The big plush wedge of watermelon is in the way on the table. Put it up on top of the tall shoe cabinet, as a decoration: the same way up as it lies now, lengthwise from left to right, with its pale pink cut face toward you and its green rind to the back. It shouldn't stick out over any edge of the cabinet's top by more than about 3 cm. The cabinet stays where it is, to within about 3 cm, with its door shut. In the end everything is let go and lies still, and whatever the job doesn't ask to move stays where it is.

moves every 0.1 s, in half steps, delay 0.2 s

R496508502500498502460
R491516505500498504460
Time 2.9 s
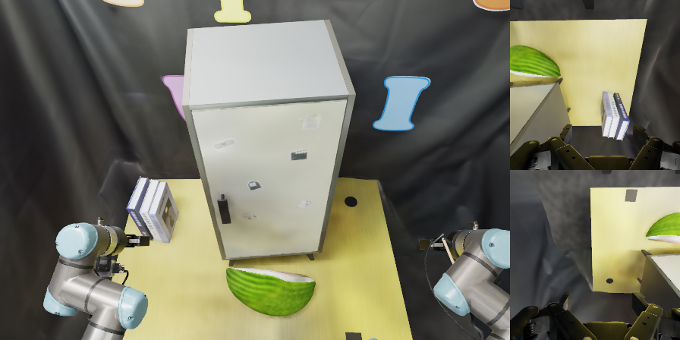C552 R617745371504588548400502504088 L395745380501589546400499504088

R481540510501494508460
R470560515501490510490
R455592524500486516460
R445616528502482520460
R430646537501476526460
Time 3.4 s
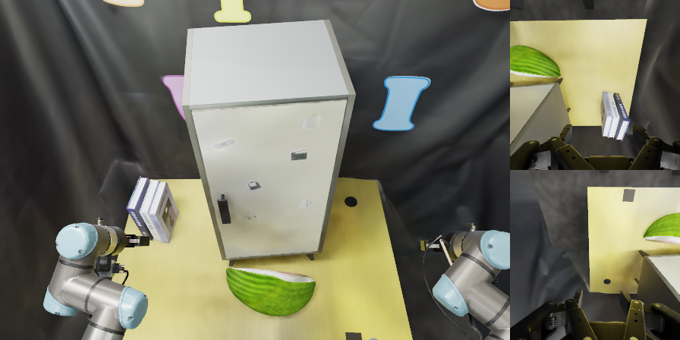C552 R614752373498588548400498500048 L395745380501589546400499504088

R419668542501472530460
R409684547501470532464
R403696548502468534479
R401700548502468536491
R399704548502468536493
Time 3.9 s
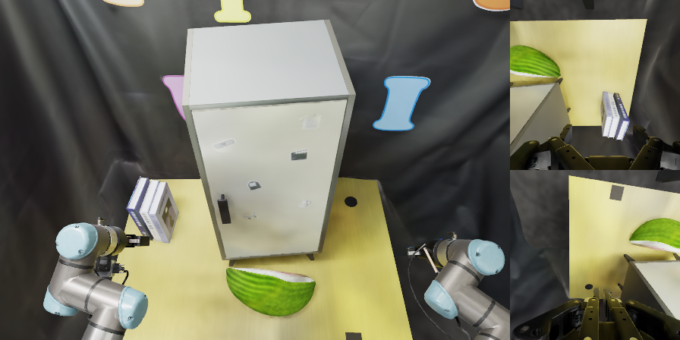C552 R602777379478585547403483486005 L395745380501589546400499504088

R397704548502468536500
R395704547502468536500
R391702547502468536500
R386700549500468534500
R382696550501470532500
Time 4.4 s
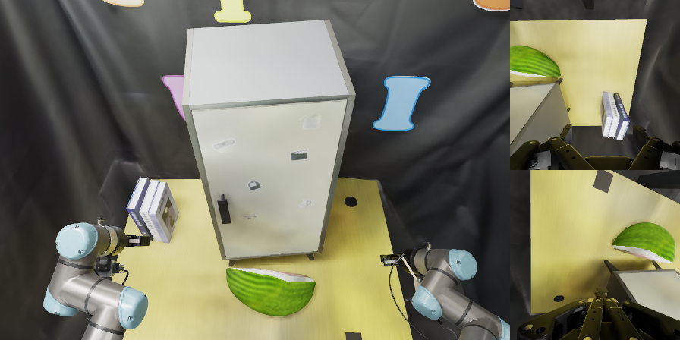C552 R589804387457579543410467472000 L395745380501589546400499504088

R376694550501472530500
R372688551501474528500
R368684551501476526500
R372670549502480524500
R376658548500482520500
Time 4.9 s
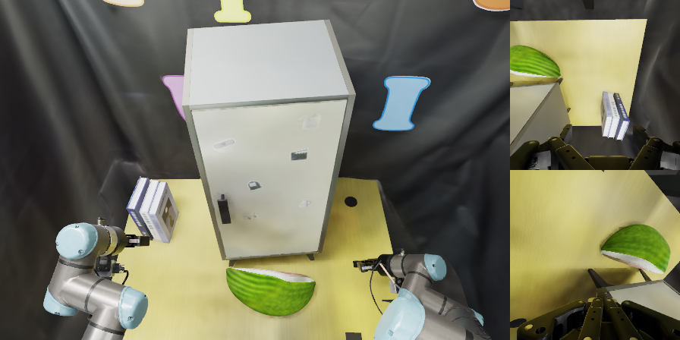C552 R571833395439571536422453459000 L395745380501589546400499504088

R391634543500486516500
R404614536501488514500
R425586528501492510500
R443564522501494508500
R462540514
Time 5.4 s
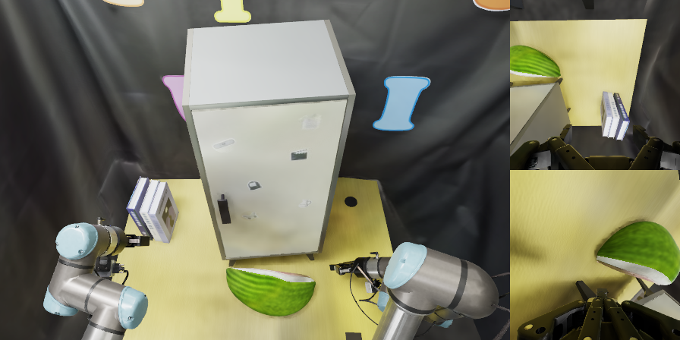C552 R554855402429564530431446452000 L395745380501589546400499504088

R477524508
R487512505
R494506501
R498502502
hold
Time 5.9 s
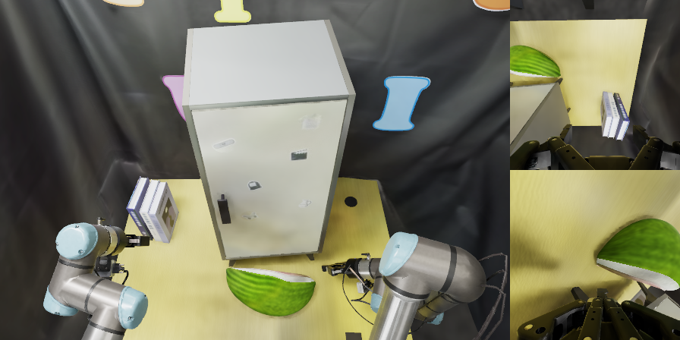C552 R550859403428563529432445451000 L395745380501589546400499504088

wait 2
R494506501
R486510503
R473522507
R461530510
R450538513
R446542515
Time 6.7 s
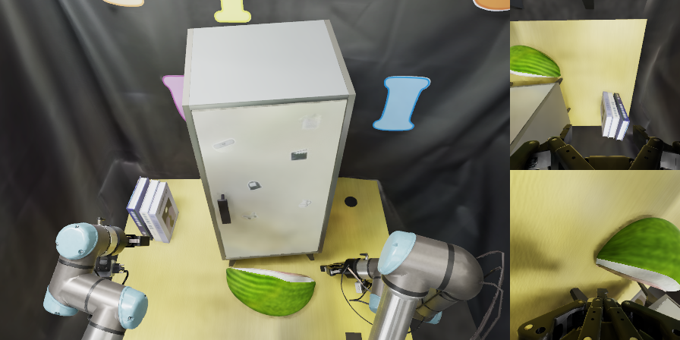C552 R547861404428563529432445451000 L395745380501589546400499504088

R442544514
R440546514
R443544504500498498500
R446544492500496496500
R463532470503492494500
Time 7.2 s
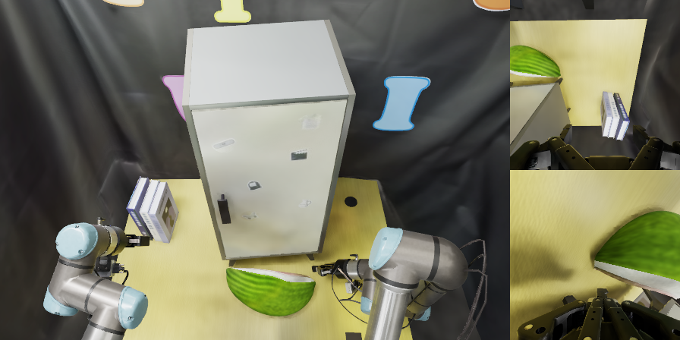C552 R539868406428563529432445451000 L395745380501589546400499504088

R479522452503488492500
R490514425507476487500
R496508401510466481500
R492504381515452473500
R488504364519442468500
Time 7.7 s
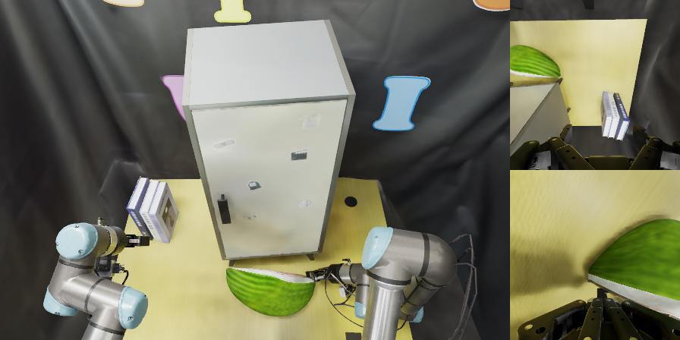C552 R535872398429566525434450443000 L395745380501589546400499504088

R479504355522434462500
R471504348524428460500
R461504349524424458500
R455504351525420456500
R447506354527418455500
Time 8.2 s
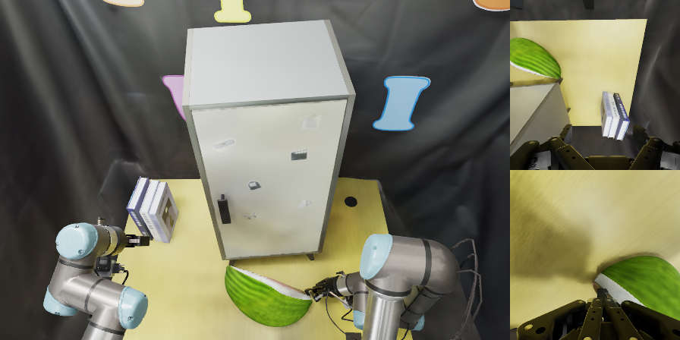C552 R532872379436576511448467421000 L395745380501589546400499504088

R440506357527416453500
R432506362527418455500
R423504367525422456500
R416504377522428460500
R409502384522436464500
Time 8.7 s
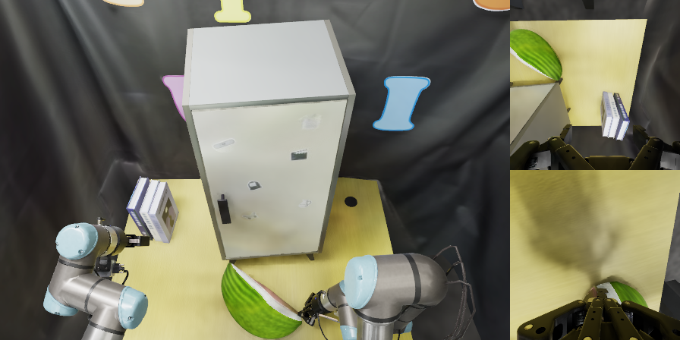C552 R523873358454589498481488403000 L395745380501589546400499504088

R412502400517446472500
R416500415514456477500
R432500437512468483500
R447500452509478487500
R465498470505486492500
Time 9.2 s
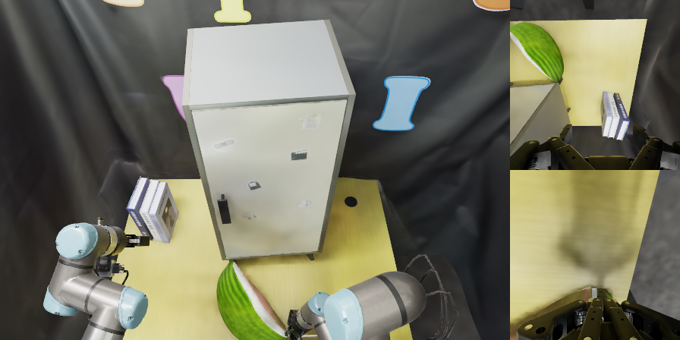C552 R510874342469595495509498400000 L395745380501589546400499504088

R480498482502492496500
R489498491
R494498497
R498498500
hold
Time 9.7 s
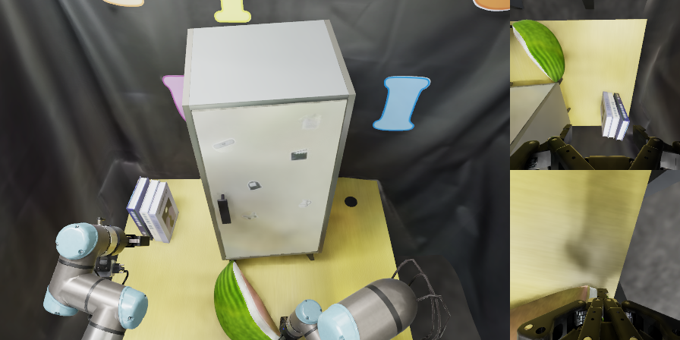C552 R505874338473596495515500401000 L395745380501589546400499504088

hold
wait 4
R506500505500500498540
R509500511500498498540
R517500528500494498540
R524500545502490498540
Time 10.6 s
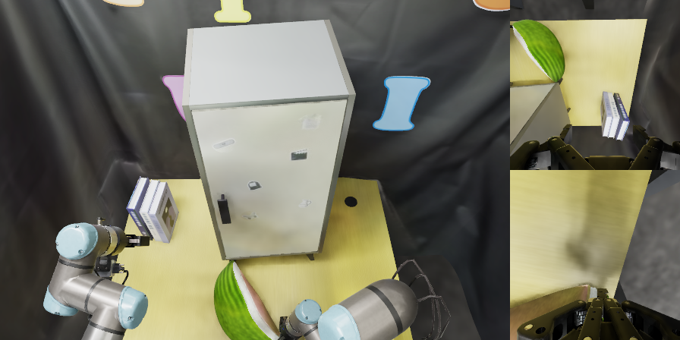C552 R506874339473596495516500401000 L395745380501589546400499504088

R521500571502484498540
R515502592502480496540
R493504610502476496540
R476508618500474496540
R459510622500472496536
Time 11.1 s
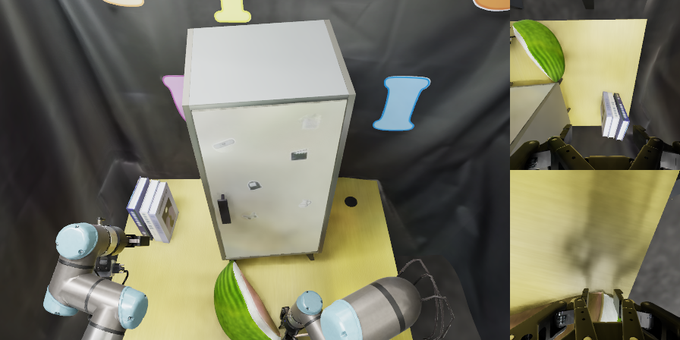C552 R508874348475597495523501403051 L395745380501589546400499504088

R449512623500472496521
R444512615500474496509
R441512606500476496508
R435512580500480496500
R432512557500484496500
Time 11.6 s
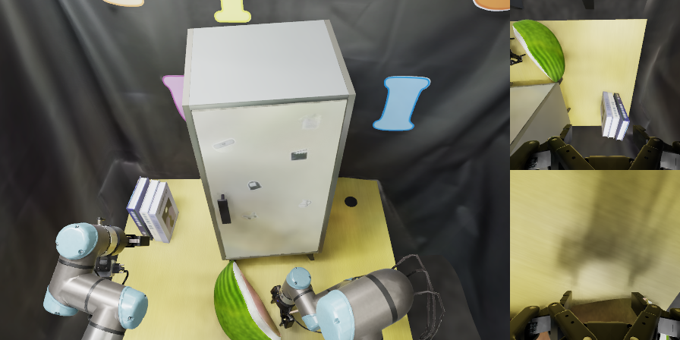C552 R501875366477597492536501407088 L395745380501589546400499504088

R429510525500490496500
R430510501
R428508478500502498500
R429508465
R421506448500510500500
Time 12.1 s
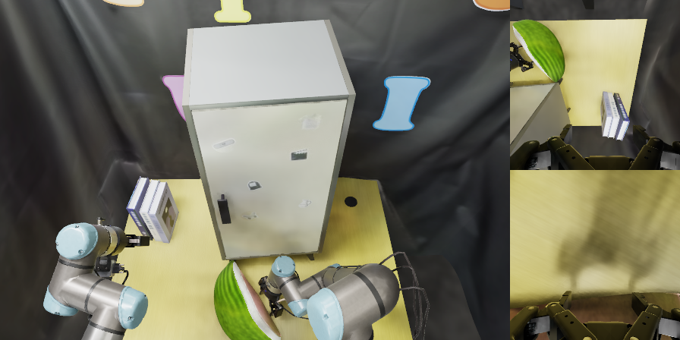C552 R491876372480598491542500409088 L395745380501589546400499504088

R412504437500512500500
R403504428500516500500
R396504421500516500500
R390504418498518500500
R386504418498520500500
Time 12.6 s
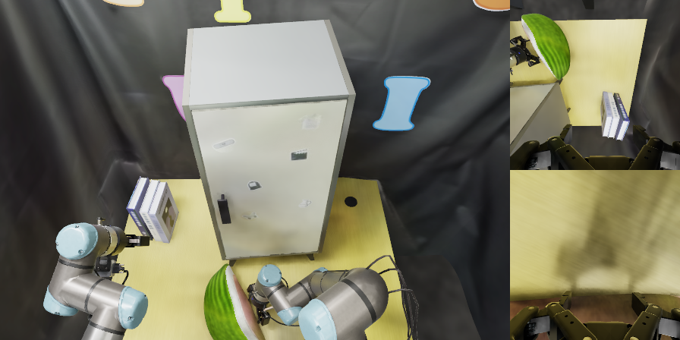C552 R478876364479598492537500407087 L395745380501589546400499504088

R386504414498534500500
R388504412500546500500
R386504412500558500500
R386504416500566500500
R381502423500570502500
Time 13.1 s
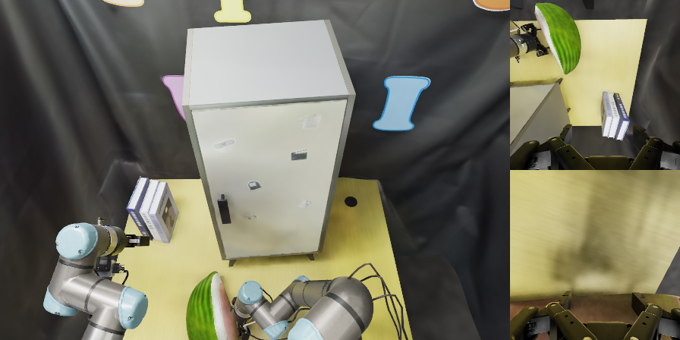C552 R460876350478598496518500402087 L395745380501589546400499504088

R376502431500572502500
R371502440500574502500
R368504450500576500500
R365504466500580500500
R364504478500584500500
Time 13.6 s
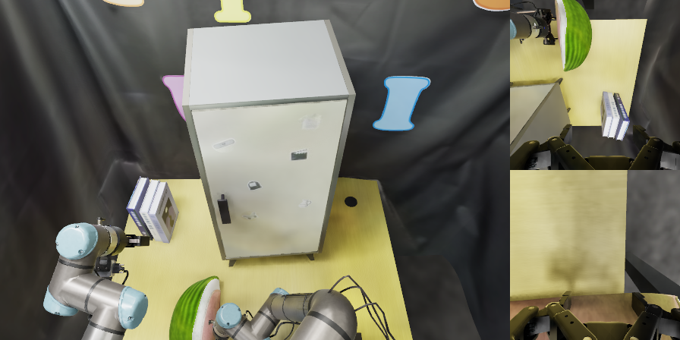C552 R441876341478597505480500402087 L395745380501589546400499504088

R366504494500586500500
R371504507500586500500
R386504514500578500500
R399504520500568500500
R424504518500552500500
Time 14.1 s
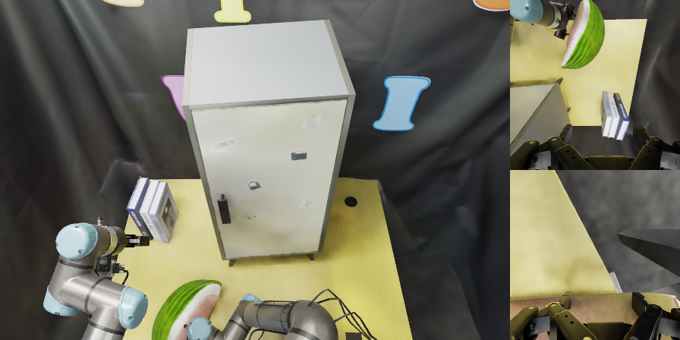C552 R423876340482597513443500417087 L395745380501589546400499504088

R444504516500540500500
R465506510500526500500
R479506506500516500500
R490506503500508500500
R496506500
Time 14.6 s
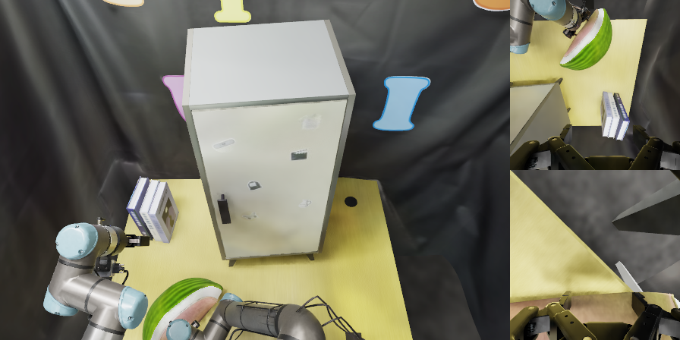C552 R413876342485597517426500433087 L395745380501589546400499504088

R498506500
R500504498
hold
hold
hold
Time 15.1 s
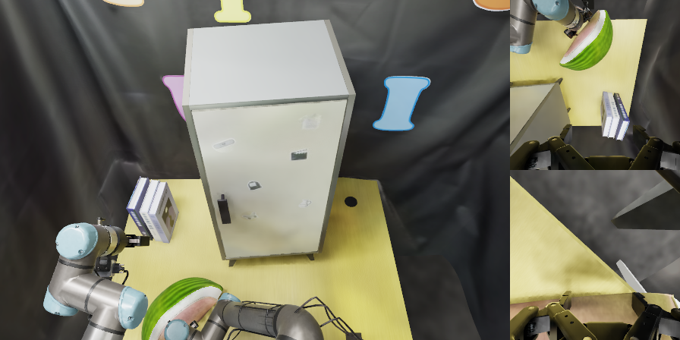C552 R412877343485597517425500434087 L395745380501589546400499504088

hold
R493500505500506500500
R485500510500510500500
R467500525500526500500
R448500541500538500500
R434500559500554500500
R422498576500564500500
R423498585500568500500 L496508498500502500500
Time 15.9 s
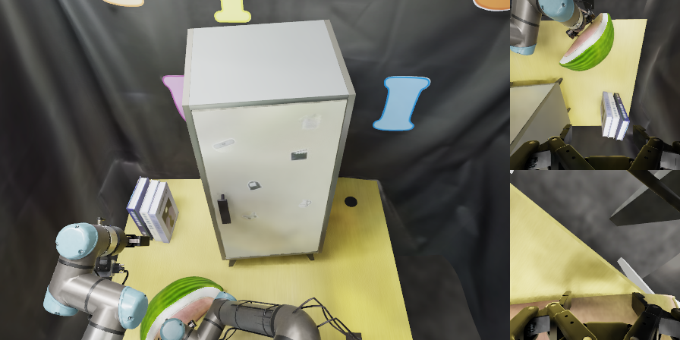C552 R407877347488597519416500446087 L395745380501589546400499504088

R429498587500568500500 L494518497502504498500
R444498577500556500500 L485540492504510498500
R459498564500546500500 L477560488506514497500
R480494540502528502500 L466590482511520495500
R496490520502514502500 L456616477513526493500
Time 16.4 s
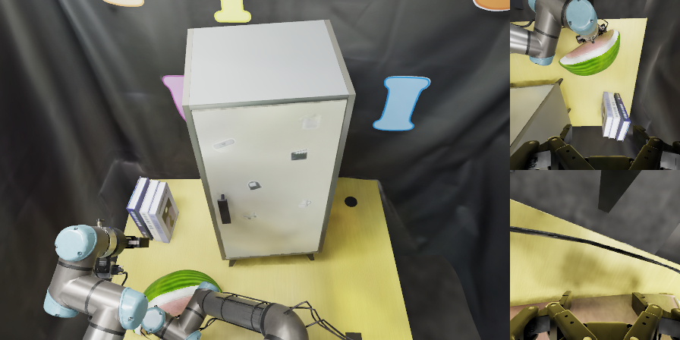C552 R397877358495598522403500474087 L394750379504588547400500508088

R520478498505502507500 L445646470517532492500
R538466482509492509500 L437670465519538490500
R563444470517480514500 L430688461521542490500
R584430462522470518500 L426698456523544488500
R602430470528460525500 L424704454523546488500
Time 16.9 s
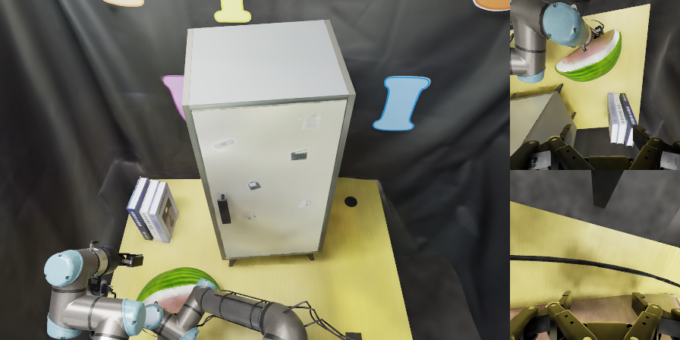C552 R399875358493597524403499476087 L387769376515584552403503523088

R614434482533452530500 L425706452525546489500
R621444500537446532500 L425706452525546489500
R623454515539444534500 L425708452525546489500
R624460525541440534500 L429708452525546489500
R625462533543440535500 L430710455525546489500
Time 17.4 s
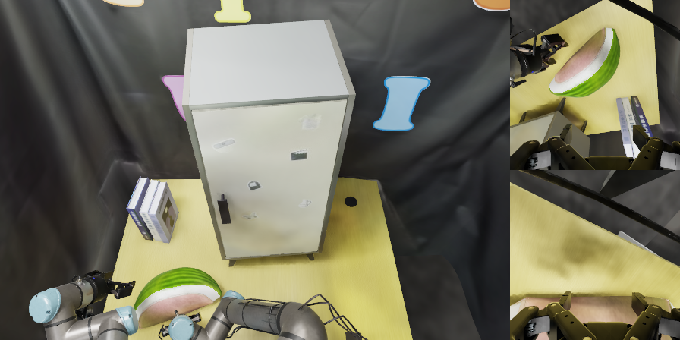C552 R415867355473590534412491453087 L375800370533577555411504546088

R628464541544436537500 L438712457523544488500
R630464548546434539500 L444714460523542488500
R629466558548432541500 L455704467521536488500
R628470566550430541500 L464692474519532490500
R614480568546436537500 L476666481515526491500
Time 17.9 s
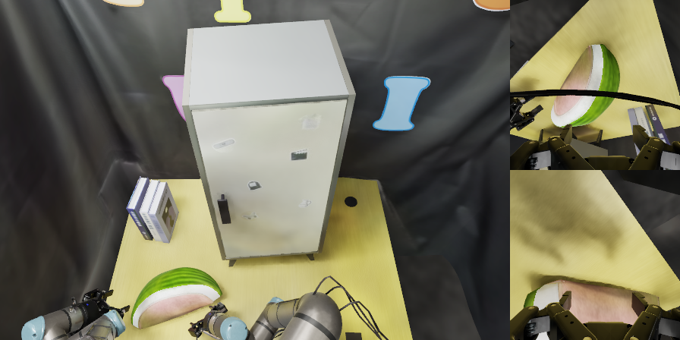C552 R434862362444574538434489425087 L365832364550568554425503566088

R597484570541442534500 L483644486513522493500
R574488560534454526500 L491612491509516495500
R553492550524466521500 L494584495506512497500
R535496534517478514500 L498554498504508498500
R520498520509488507500 L498532498
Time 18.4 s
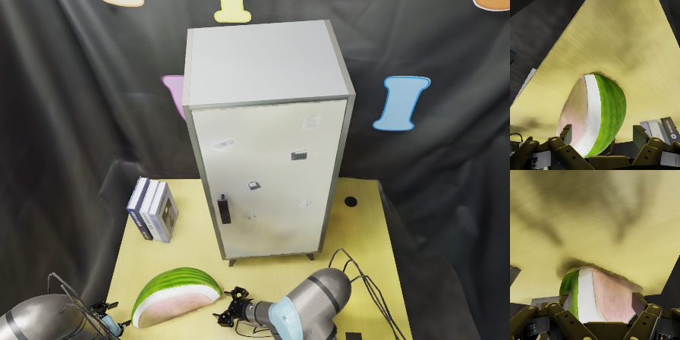C552 R448860372422554531461497408087 L362854362559562551434501575088

R511498511506494505500 L500518500
R505498507 L500508500
R502498504 L500504500
R502498504
hold
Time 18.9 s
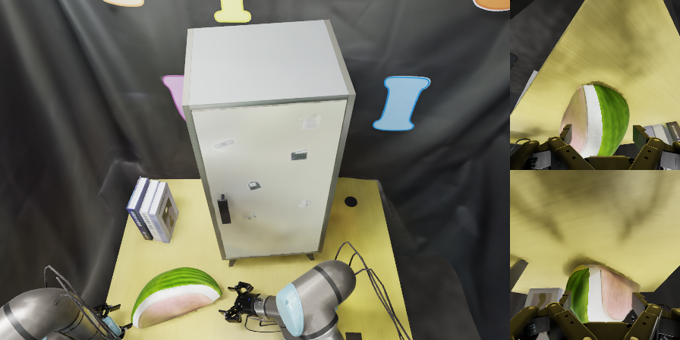C552 R451860374419550529467500406087 L362858361560562551435500576088

hold
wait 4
R494506503 L500506500
R489510509 L502514500
R475524524500496500500 L504536498500496500500
R462536534 L508556497
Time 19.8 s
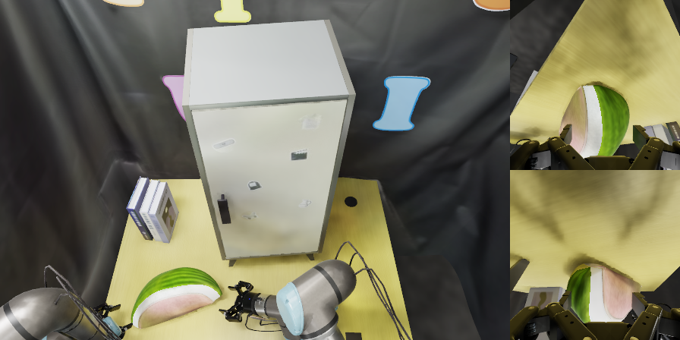C552 R451860375418550529466500406087 L362859361560562551435500576088

R451546547500492500500 L511578495500492500500
R440554554500492500500 L515592495500492500500
R436552554500492500500 L522586502500492500500
R435548548500494500500 L527576509
R442536536 L531556513
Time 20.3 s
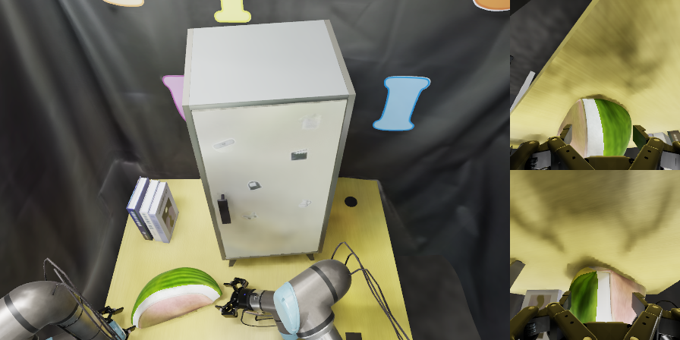C552 R444866381418550527469500405087 L363869361558562553433500574088

R449528527 L530540517
R458518518 L526526517
R465514512 L524516519
R475510507 L519510514
R483506504 L511506509
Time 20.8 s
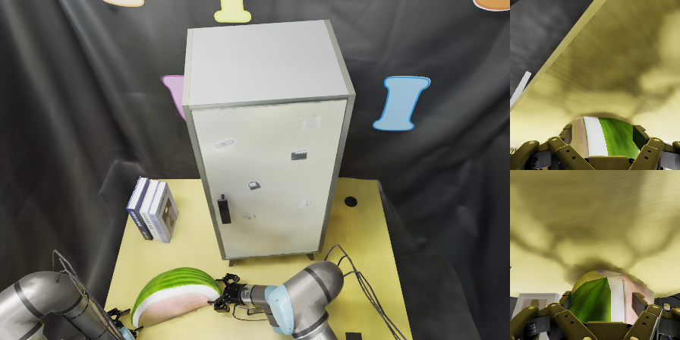C552 R436870386417550526471500404087 L368876364557561554432500573088

R492504501 L508504505
R496502500 L504502502
hold
hold
hold
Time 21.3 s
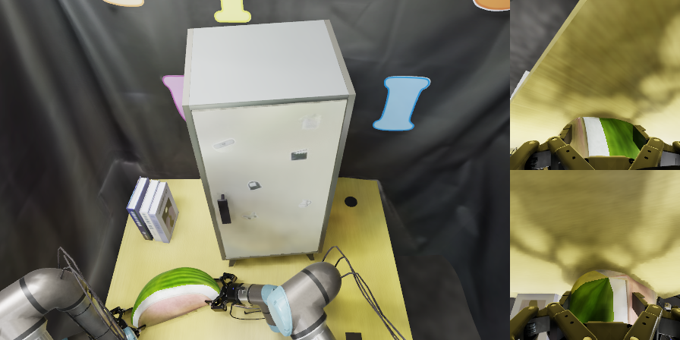C552 R434871387417550526471500404087 L369876365557561554432500573087

R498502498498498500460
R498502498500498500460 L502500500
R498502498500498500460
R498500500 L504500500
R498500500500500500460 L504500500
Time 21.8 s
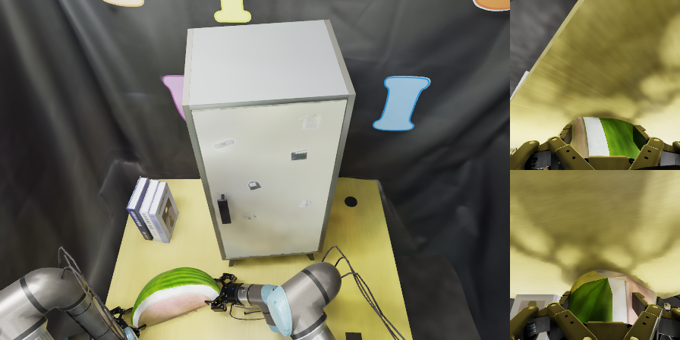C552 R434871387417550525471500404074 L369876365557562554432500573088

R498500500500500500460 L504498500
R496498500500500500460 L504496500
R496496498500500500460 L504494500
R498488496 L506488499
R501482494 L506480497
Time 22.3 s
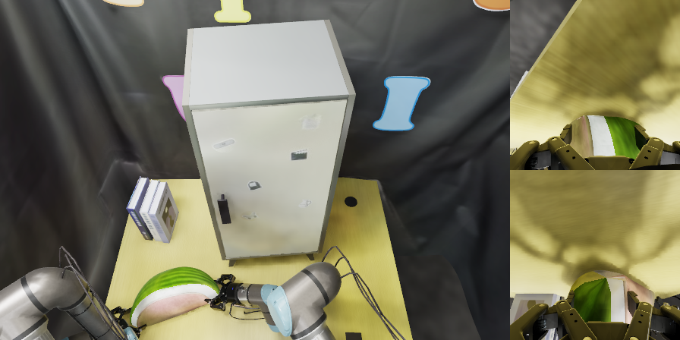C552 R434871387417550525472500404074 L369876365557562554432500573088

R503466488 L511466491
R508454485 L511454487
R512434481 L516438482
R515422475 L518424478
R515416473 L521422476
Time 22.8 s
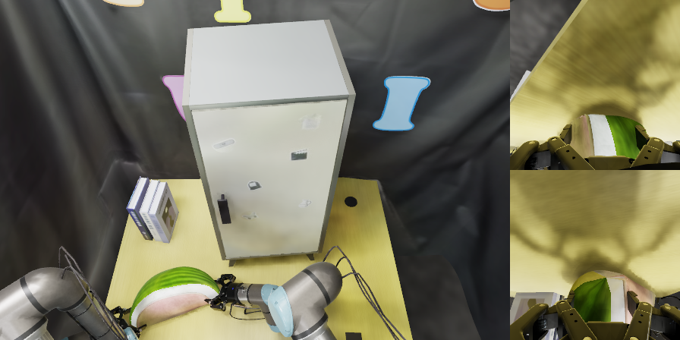C552 R435866385417550525471500404073 L371871363557562554432500573088

R515416473 L521420476
R512430479 L516434480
R510444483 L514448483
R505460488 L509466489
R503474492 L507478493
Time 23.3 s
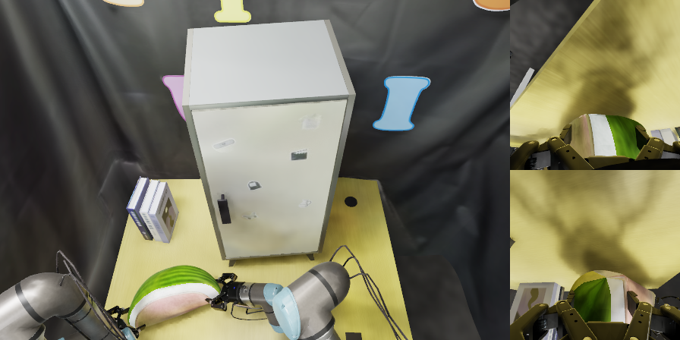C552 R437857382417550525471500404073 L373862360557562554432500573088

R501482494 L504488496
R500488496 L504492498
R498490498 L502494498
R498492498 L502496500
R498492498 L502496500
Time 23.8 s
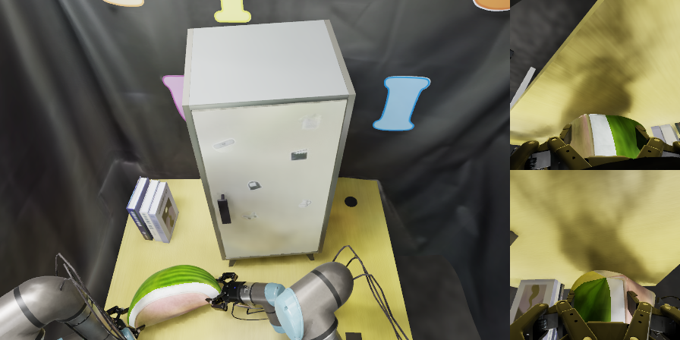C552 R438854381417550525471500404073 L373859360557562554432500573088

R498494498
R498494498
R498494498
R498492498
R498492498
R498492498
R498492498
R498494498
R500486496 L506490499
R505480494500500500490 L508482497
R513462489500502500490 L517466494
R522446484 L523450492500502498500
R533424477500504500490 L533430487500504498500
R539408472 L540412484500506498500
R548392467500506500490 L548396483500508500500
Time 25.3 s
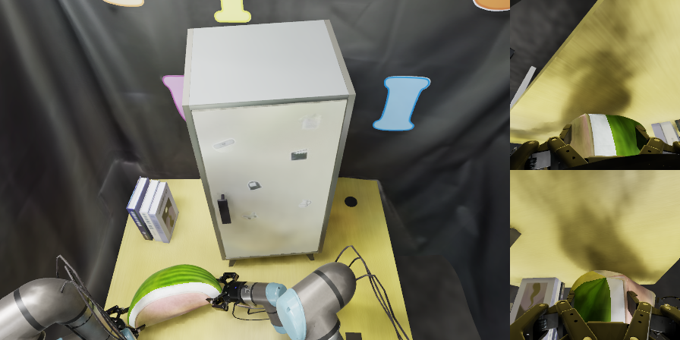C552 R440849380418551526470500404073 L376854359558562553432500573088

R554380463500508500490 L554384479500508500500
R556374462500508500490 L557378478502508500500
R558372460500508502490 L559376476500508500500
R558372460502506502490 L559376476500508498500
R558372460502506502490 L559376476500508498500
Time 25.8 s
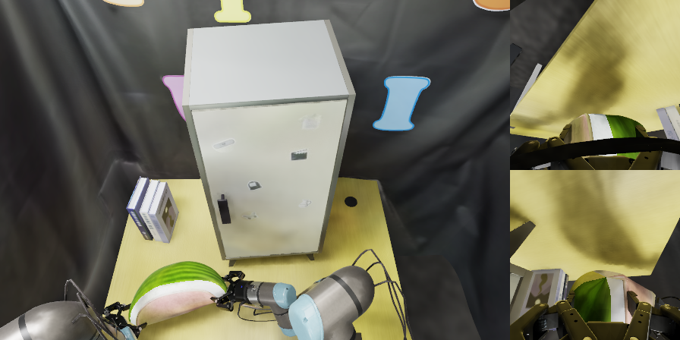C552 R447834375419551528467500406073 L382839356559562552434500575088

R560370460502506500490 L561374476500508498500
R560368460500508500490 L561372478500508500500
R564360460500508500490 L565364479502508500500
R568354461500508502490 L568354481502508498500
R574340463500508502490 L574342484502508496500
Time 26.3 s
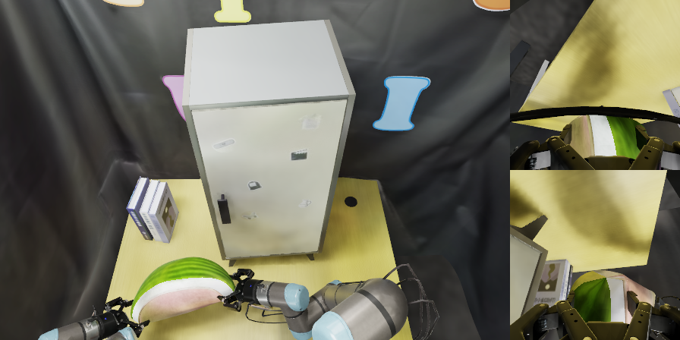C552 R457813369420551532463500407073 L392818353561562549438500578088

R580330464502508504490 L580330486502510496500
R584322466501510506490 L583322491503510494500
R586316469501510506490 L585316495503510492500
R587314475501510508490 L587312499505510490500
R587312479501510508490 L588310503505512488500
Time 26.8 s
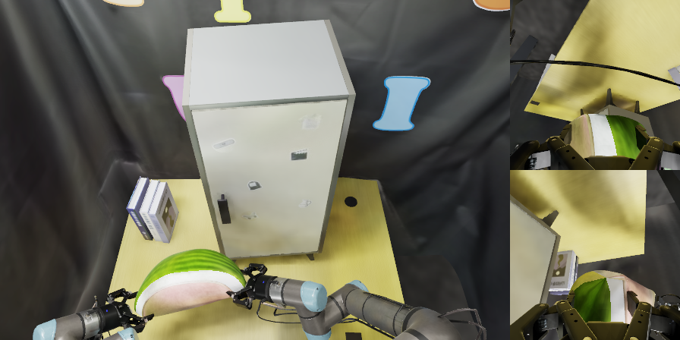C552 R469787365421549536459500409073 L403793352565560547441501581088

R586312483503510510490 L590308507507512487500
R586312485503510510490 L589306511507512487500
R586308489505510513490 L589306513508512485500
R586308489505510513490 L591306513508510483500
R585308491505510515490 L591306513508510483500
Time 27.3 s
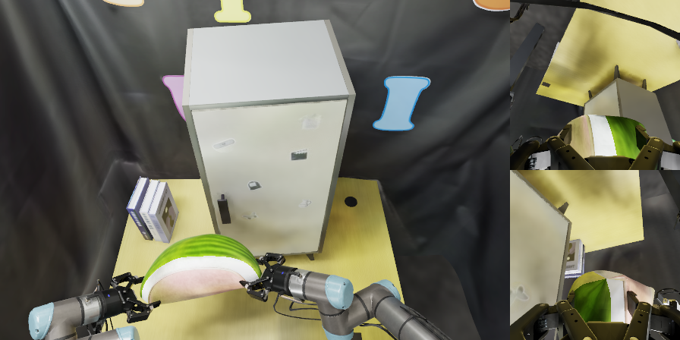C552 R482759363420545541454498411072 L416765354571555545446501584088

R585308491505510515490 L591306513508510481500
R585308491505510515490 L589306513508510481500
R583306491505510515490 L589304513508510481500
R581306492505510515490 L587304515506510481500
R579306494505508515490 L585304515506510481500
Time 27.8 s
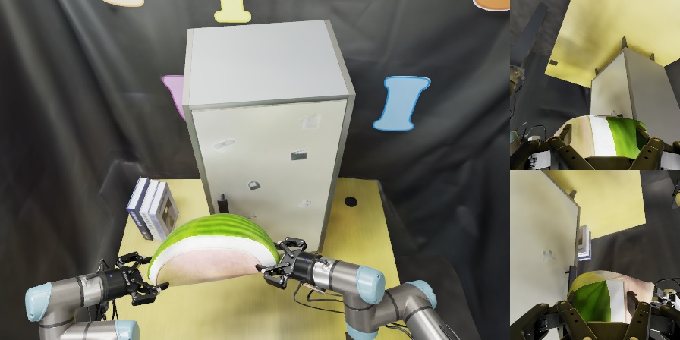C552 R494734363420539545450497414072 L427739356577547543449503586088

R577306496507508515490 L583304515506510481500
R573306495507508513490 L581304514506510481500
R571304497507508513490 L579302514506508483500
R568304499505506513490 L577302514506508483500
R566302501505506511490 L573300514506506484500
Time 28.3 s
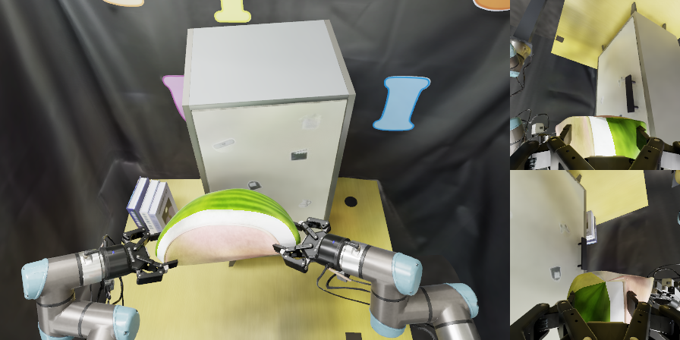C552 R506705363420532550446495416072 L440710359583538541454505588088

R564302501505504511490 L571300515504506484500
R560302502505504509490 L569300515503506486500
R558302504503504508490 L567300515503504488500
R554308506503504506490 L561310514503504490500
R550316505501502506490 L557316514501504492500
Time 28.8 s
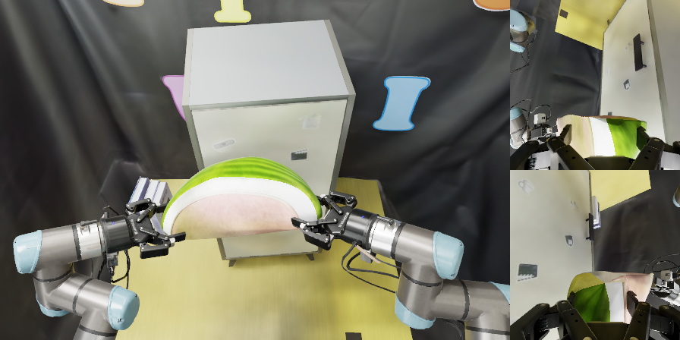C552 R517672364420527554443494418071 L451678363586531540456506590088

R546330505 L551330511500504496500
R542342504 L549342511
R537350508502502502490 L545350513
R535354512 L543356516
R530362523 L537364528
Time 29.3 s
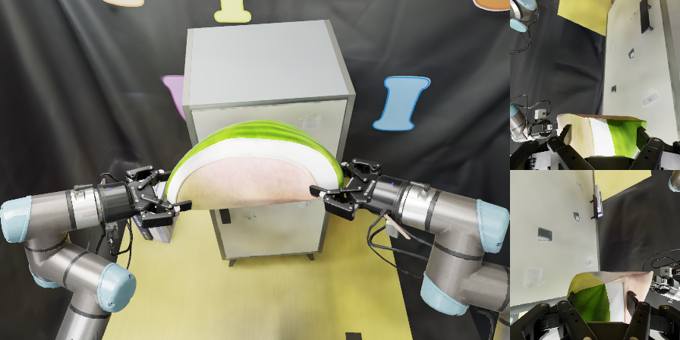C552 R524647366420525555442493419071 L458652365587529539457507590088

R527372533 L532374538500504498500
R520392544 L525394547
R513412554 L519414554
R505436547 L511438547
R500458538 L506458539
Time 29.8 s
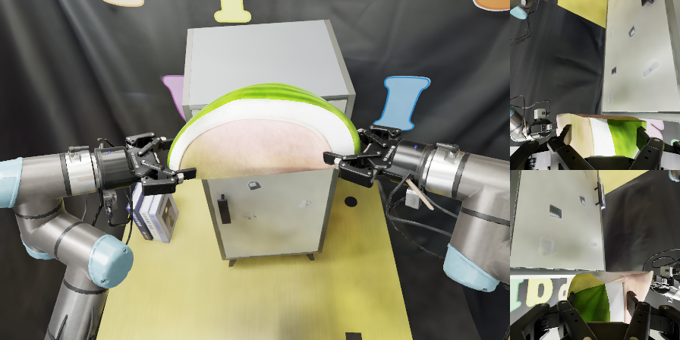C552 R528630371420524555442493419071 L462636371588528539458507590088

R498474524 L504474524
R497484512 L503486514
R498490504 L504492504
R496494500 L502496500
R496496496 L502496498
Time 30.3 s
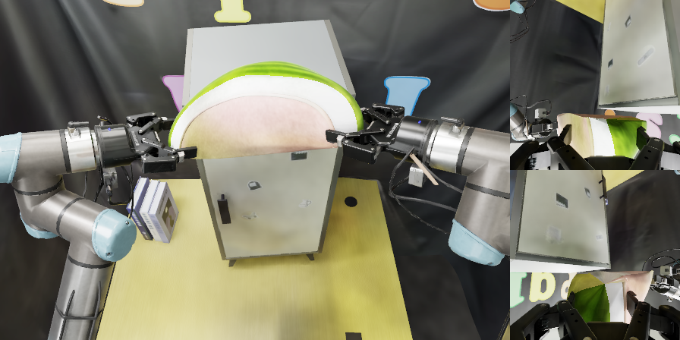C552 R529626376420524555442493419071 L463631376588528539458507590088

R496496496 L502498496
R496498496 L502498496
R497498494 L502498496
R497498494 L502498496
R497498494 L502498496
R497498494 L502498496
R497498494 L502498496
R497496494 L502498496
R496498502 L502498502
R497498510 L503498510
R497498530 L503498530
R497500548 L503500549
R498500576 L504500577
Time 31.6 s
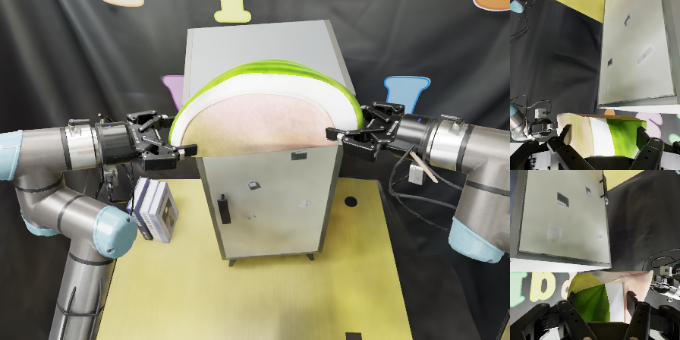C552 R529625378420524555442493419071 L463631377588528539458507590088

R498500598 L504500599502502502500
R500502619 L506500621
R500502633502500502490 L504500635
R499504643 L505504643
R499506647 L503506649
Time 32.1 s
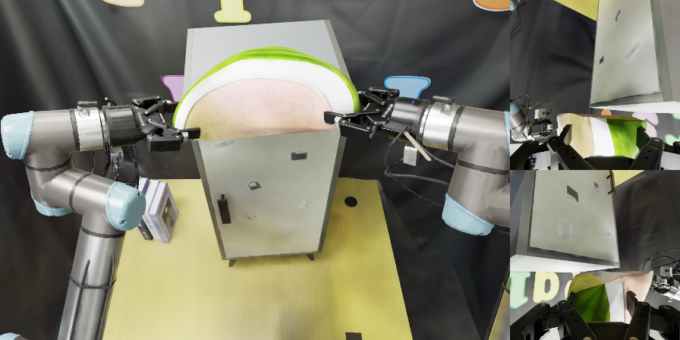C552 R529626392420524555442493419071 L464631392588529539458506591088

R497510650 L502510651
R497514650 L502512651
R495516642 L501514643
R494518634504500500490 L500516633502502500500
R495524608 L501522609
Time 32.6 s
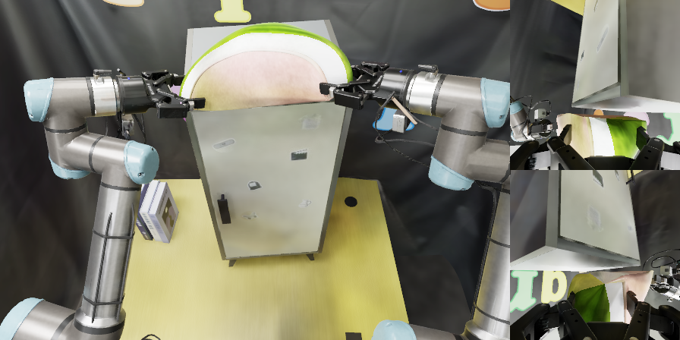C552 R530628417420524556441493419071 L464633417588529539458506591088

R495528588 L501528587
R496530558 L500528556
R496528536 L500526534
R496522518 L500520516
R497520510 L501518506
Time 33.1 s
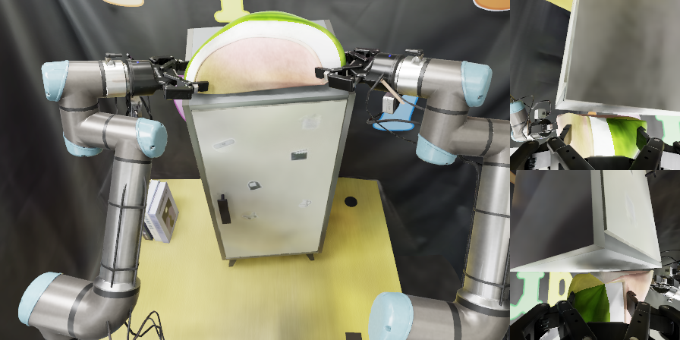C552 R530632430420523556441494419071 L464637430588529539458505591088

R496514504 L502512502
R496508498 L502506496
R494502495 L502504496
R494500495 L502504496
R494498495 L502504496
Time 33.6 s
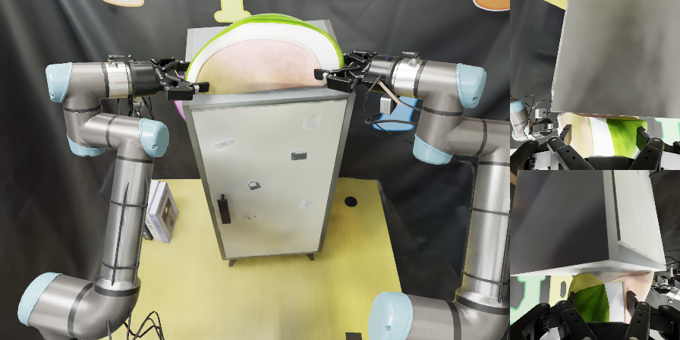C552 R530634431420523556441494419071 L464638431588529539458505591088

R495498493 L502502496
R495498493 L502502498
R495498493 L502502498
R495496493 L502502498
R495496493 L502502498
R495496493 L502502498
R495496493 L502502498
R495496493 L502502498
R499496492500500500517 L498502496
R503494488500502500517 L493502493498498500500
R514494483500506500517 L483500490498494500500
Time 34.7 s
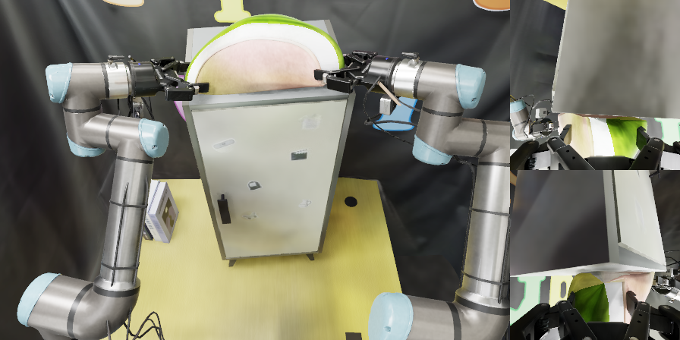C552 R530634431421523556441494419071 L464638430588529539458505591088

R522492478500508500517 L473498487498490500500
R544490462500518500515 L450496475500482500500
R560488448500524500500 L433492463500476500500
R567486416500532500500 L421486429502468500500
R570484391502538500500 L416482403500462500500
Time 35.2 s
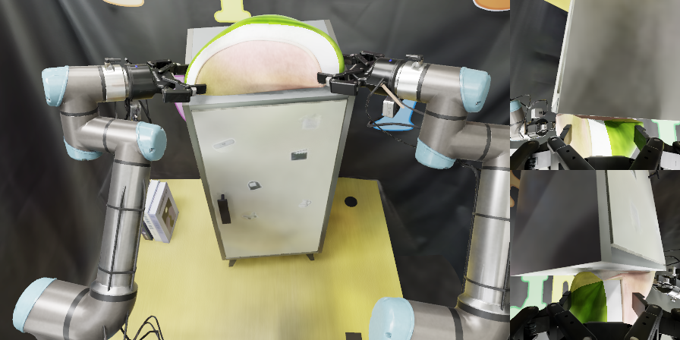C552 R533634428423523560438494422088 L460638429586529543454506589088

R564486368502540500500 L418484381500460500500
R559486353502542500500 L421484365500458500500
R551488358500538500500 L433486368500462500500
R544490366500536500500 L441488375500464500500
R535492393500528500500 L452492401500472500500
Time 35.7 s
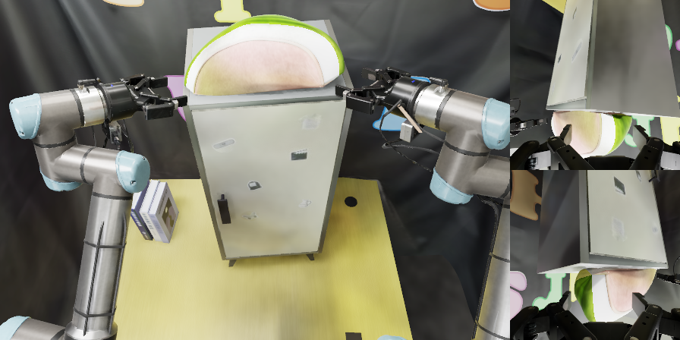C552 R543631408438523575423494437088 L448636411574529560436505577088

R527496416500522500500 L462494422502478500500
R518498446500516500500 L475496447502486500500
R509498467500510500500 L483496468502492500500
R506500481 L492496481
R503500490 L495498489
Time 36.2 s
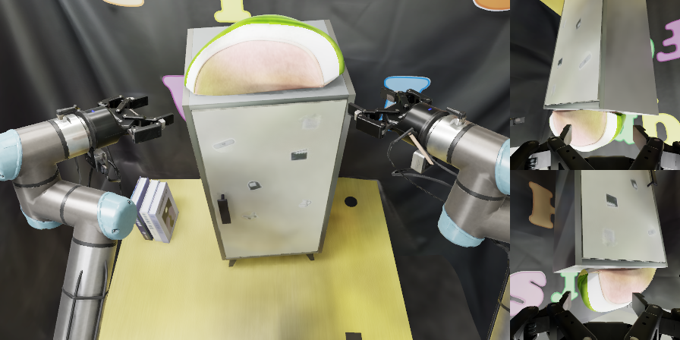C552 R547630397446523581416494446088 L443635401568529568428505569088

R503500494 L497498494
L498498496
L498498496
hold
hold
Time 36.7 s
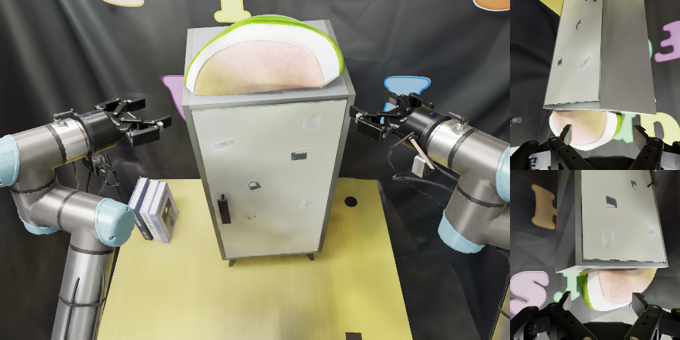C552 R547630396447523582416494447088 L442635400567529568428505569088

hold
hold
hold
hold
hold
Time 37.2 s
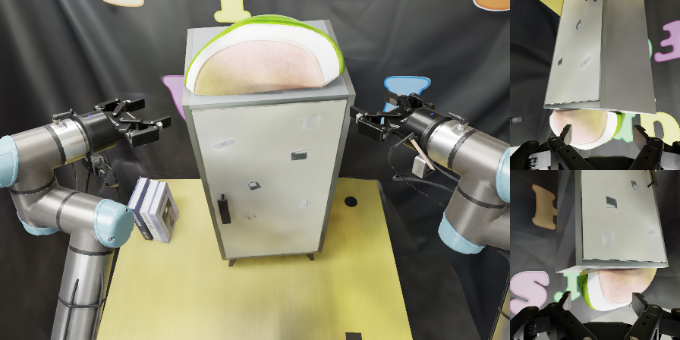C552 R547630396447523582415494447088 L442635399567529568428505569088

hold
hold
hold
hold
hold
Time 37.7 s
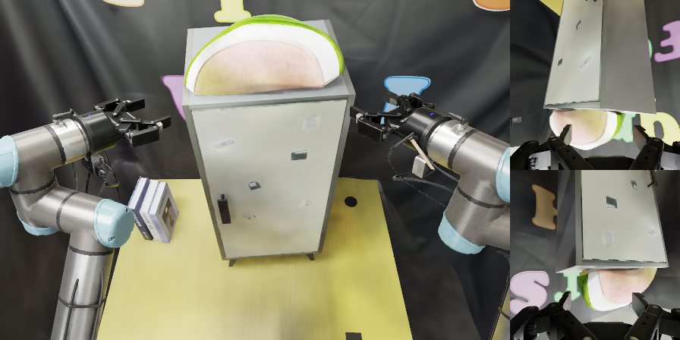C552 R547630396447523582415494447088 L442635399567529568428505569088

hold
hold
hold
hold
hold
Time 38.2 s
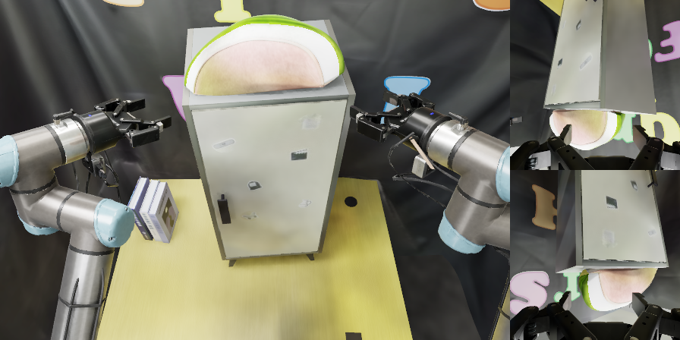C552 R547630396447523582416494447088 L442635399567529568428505569088

done
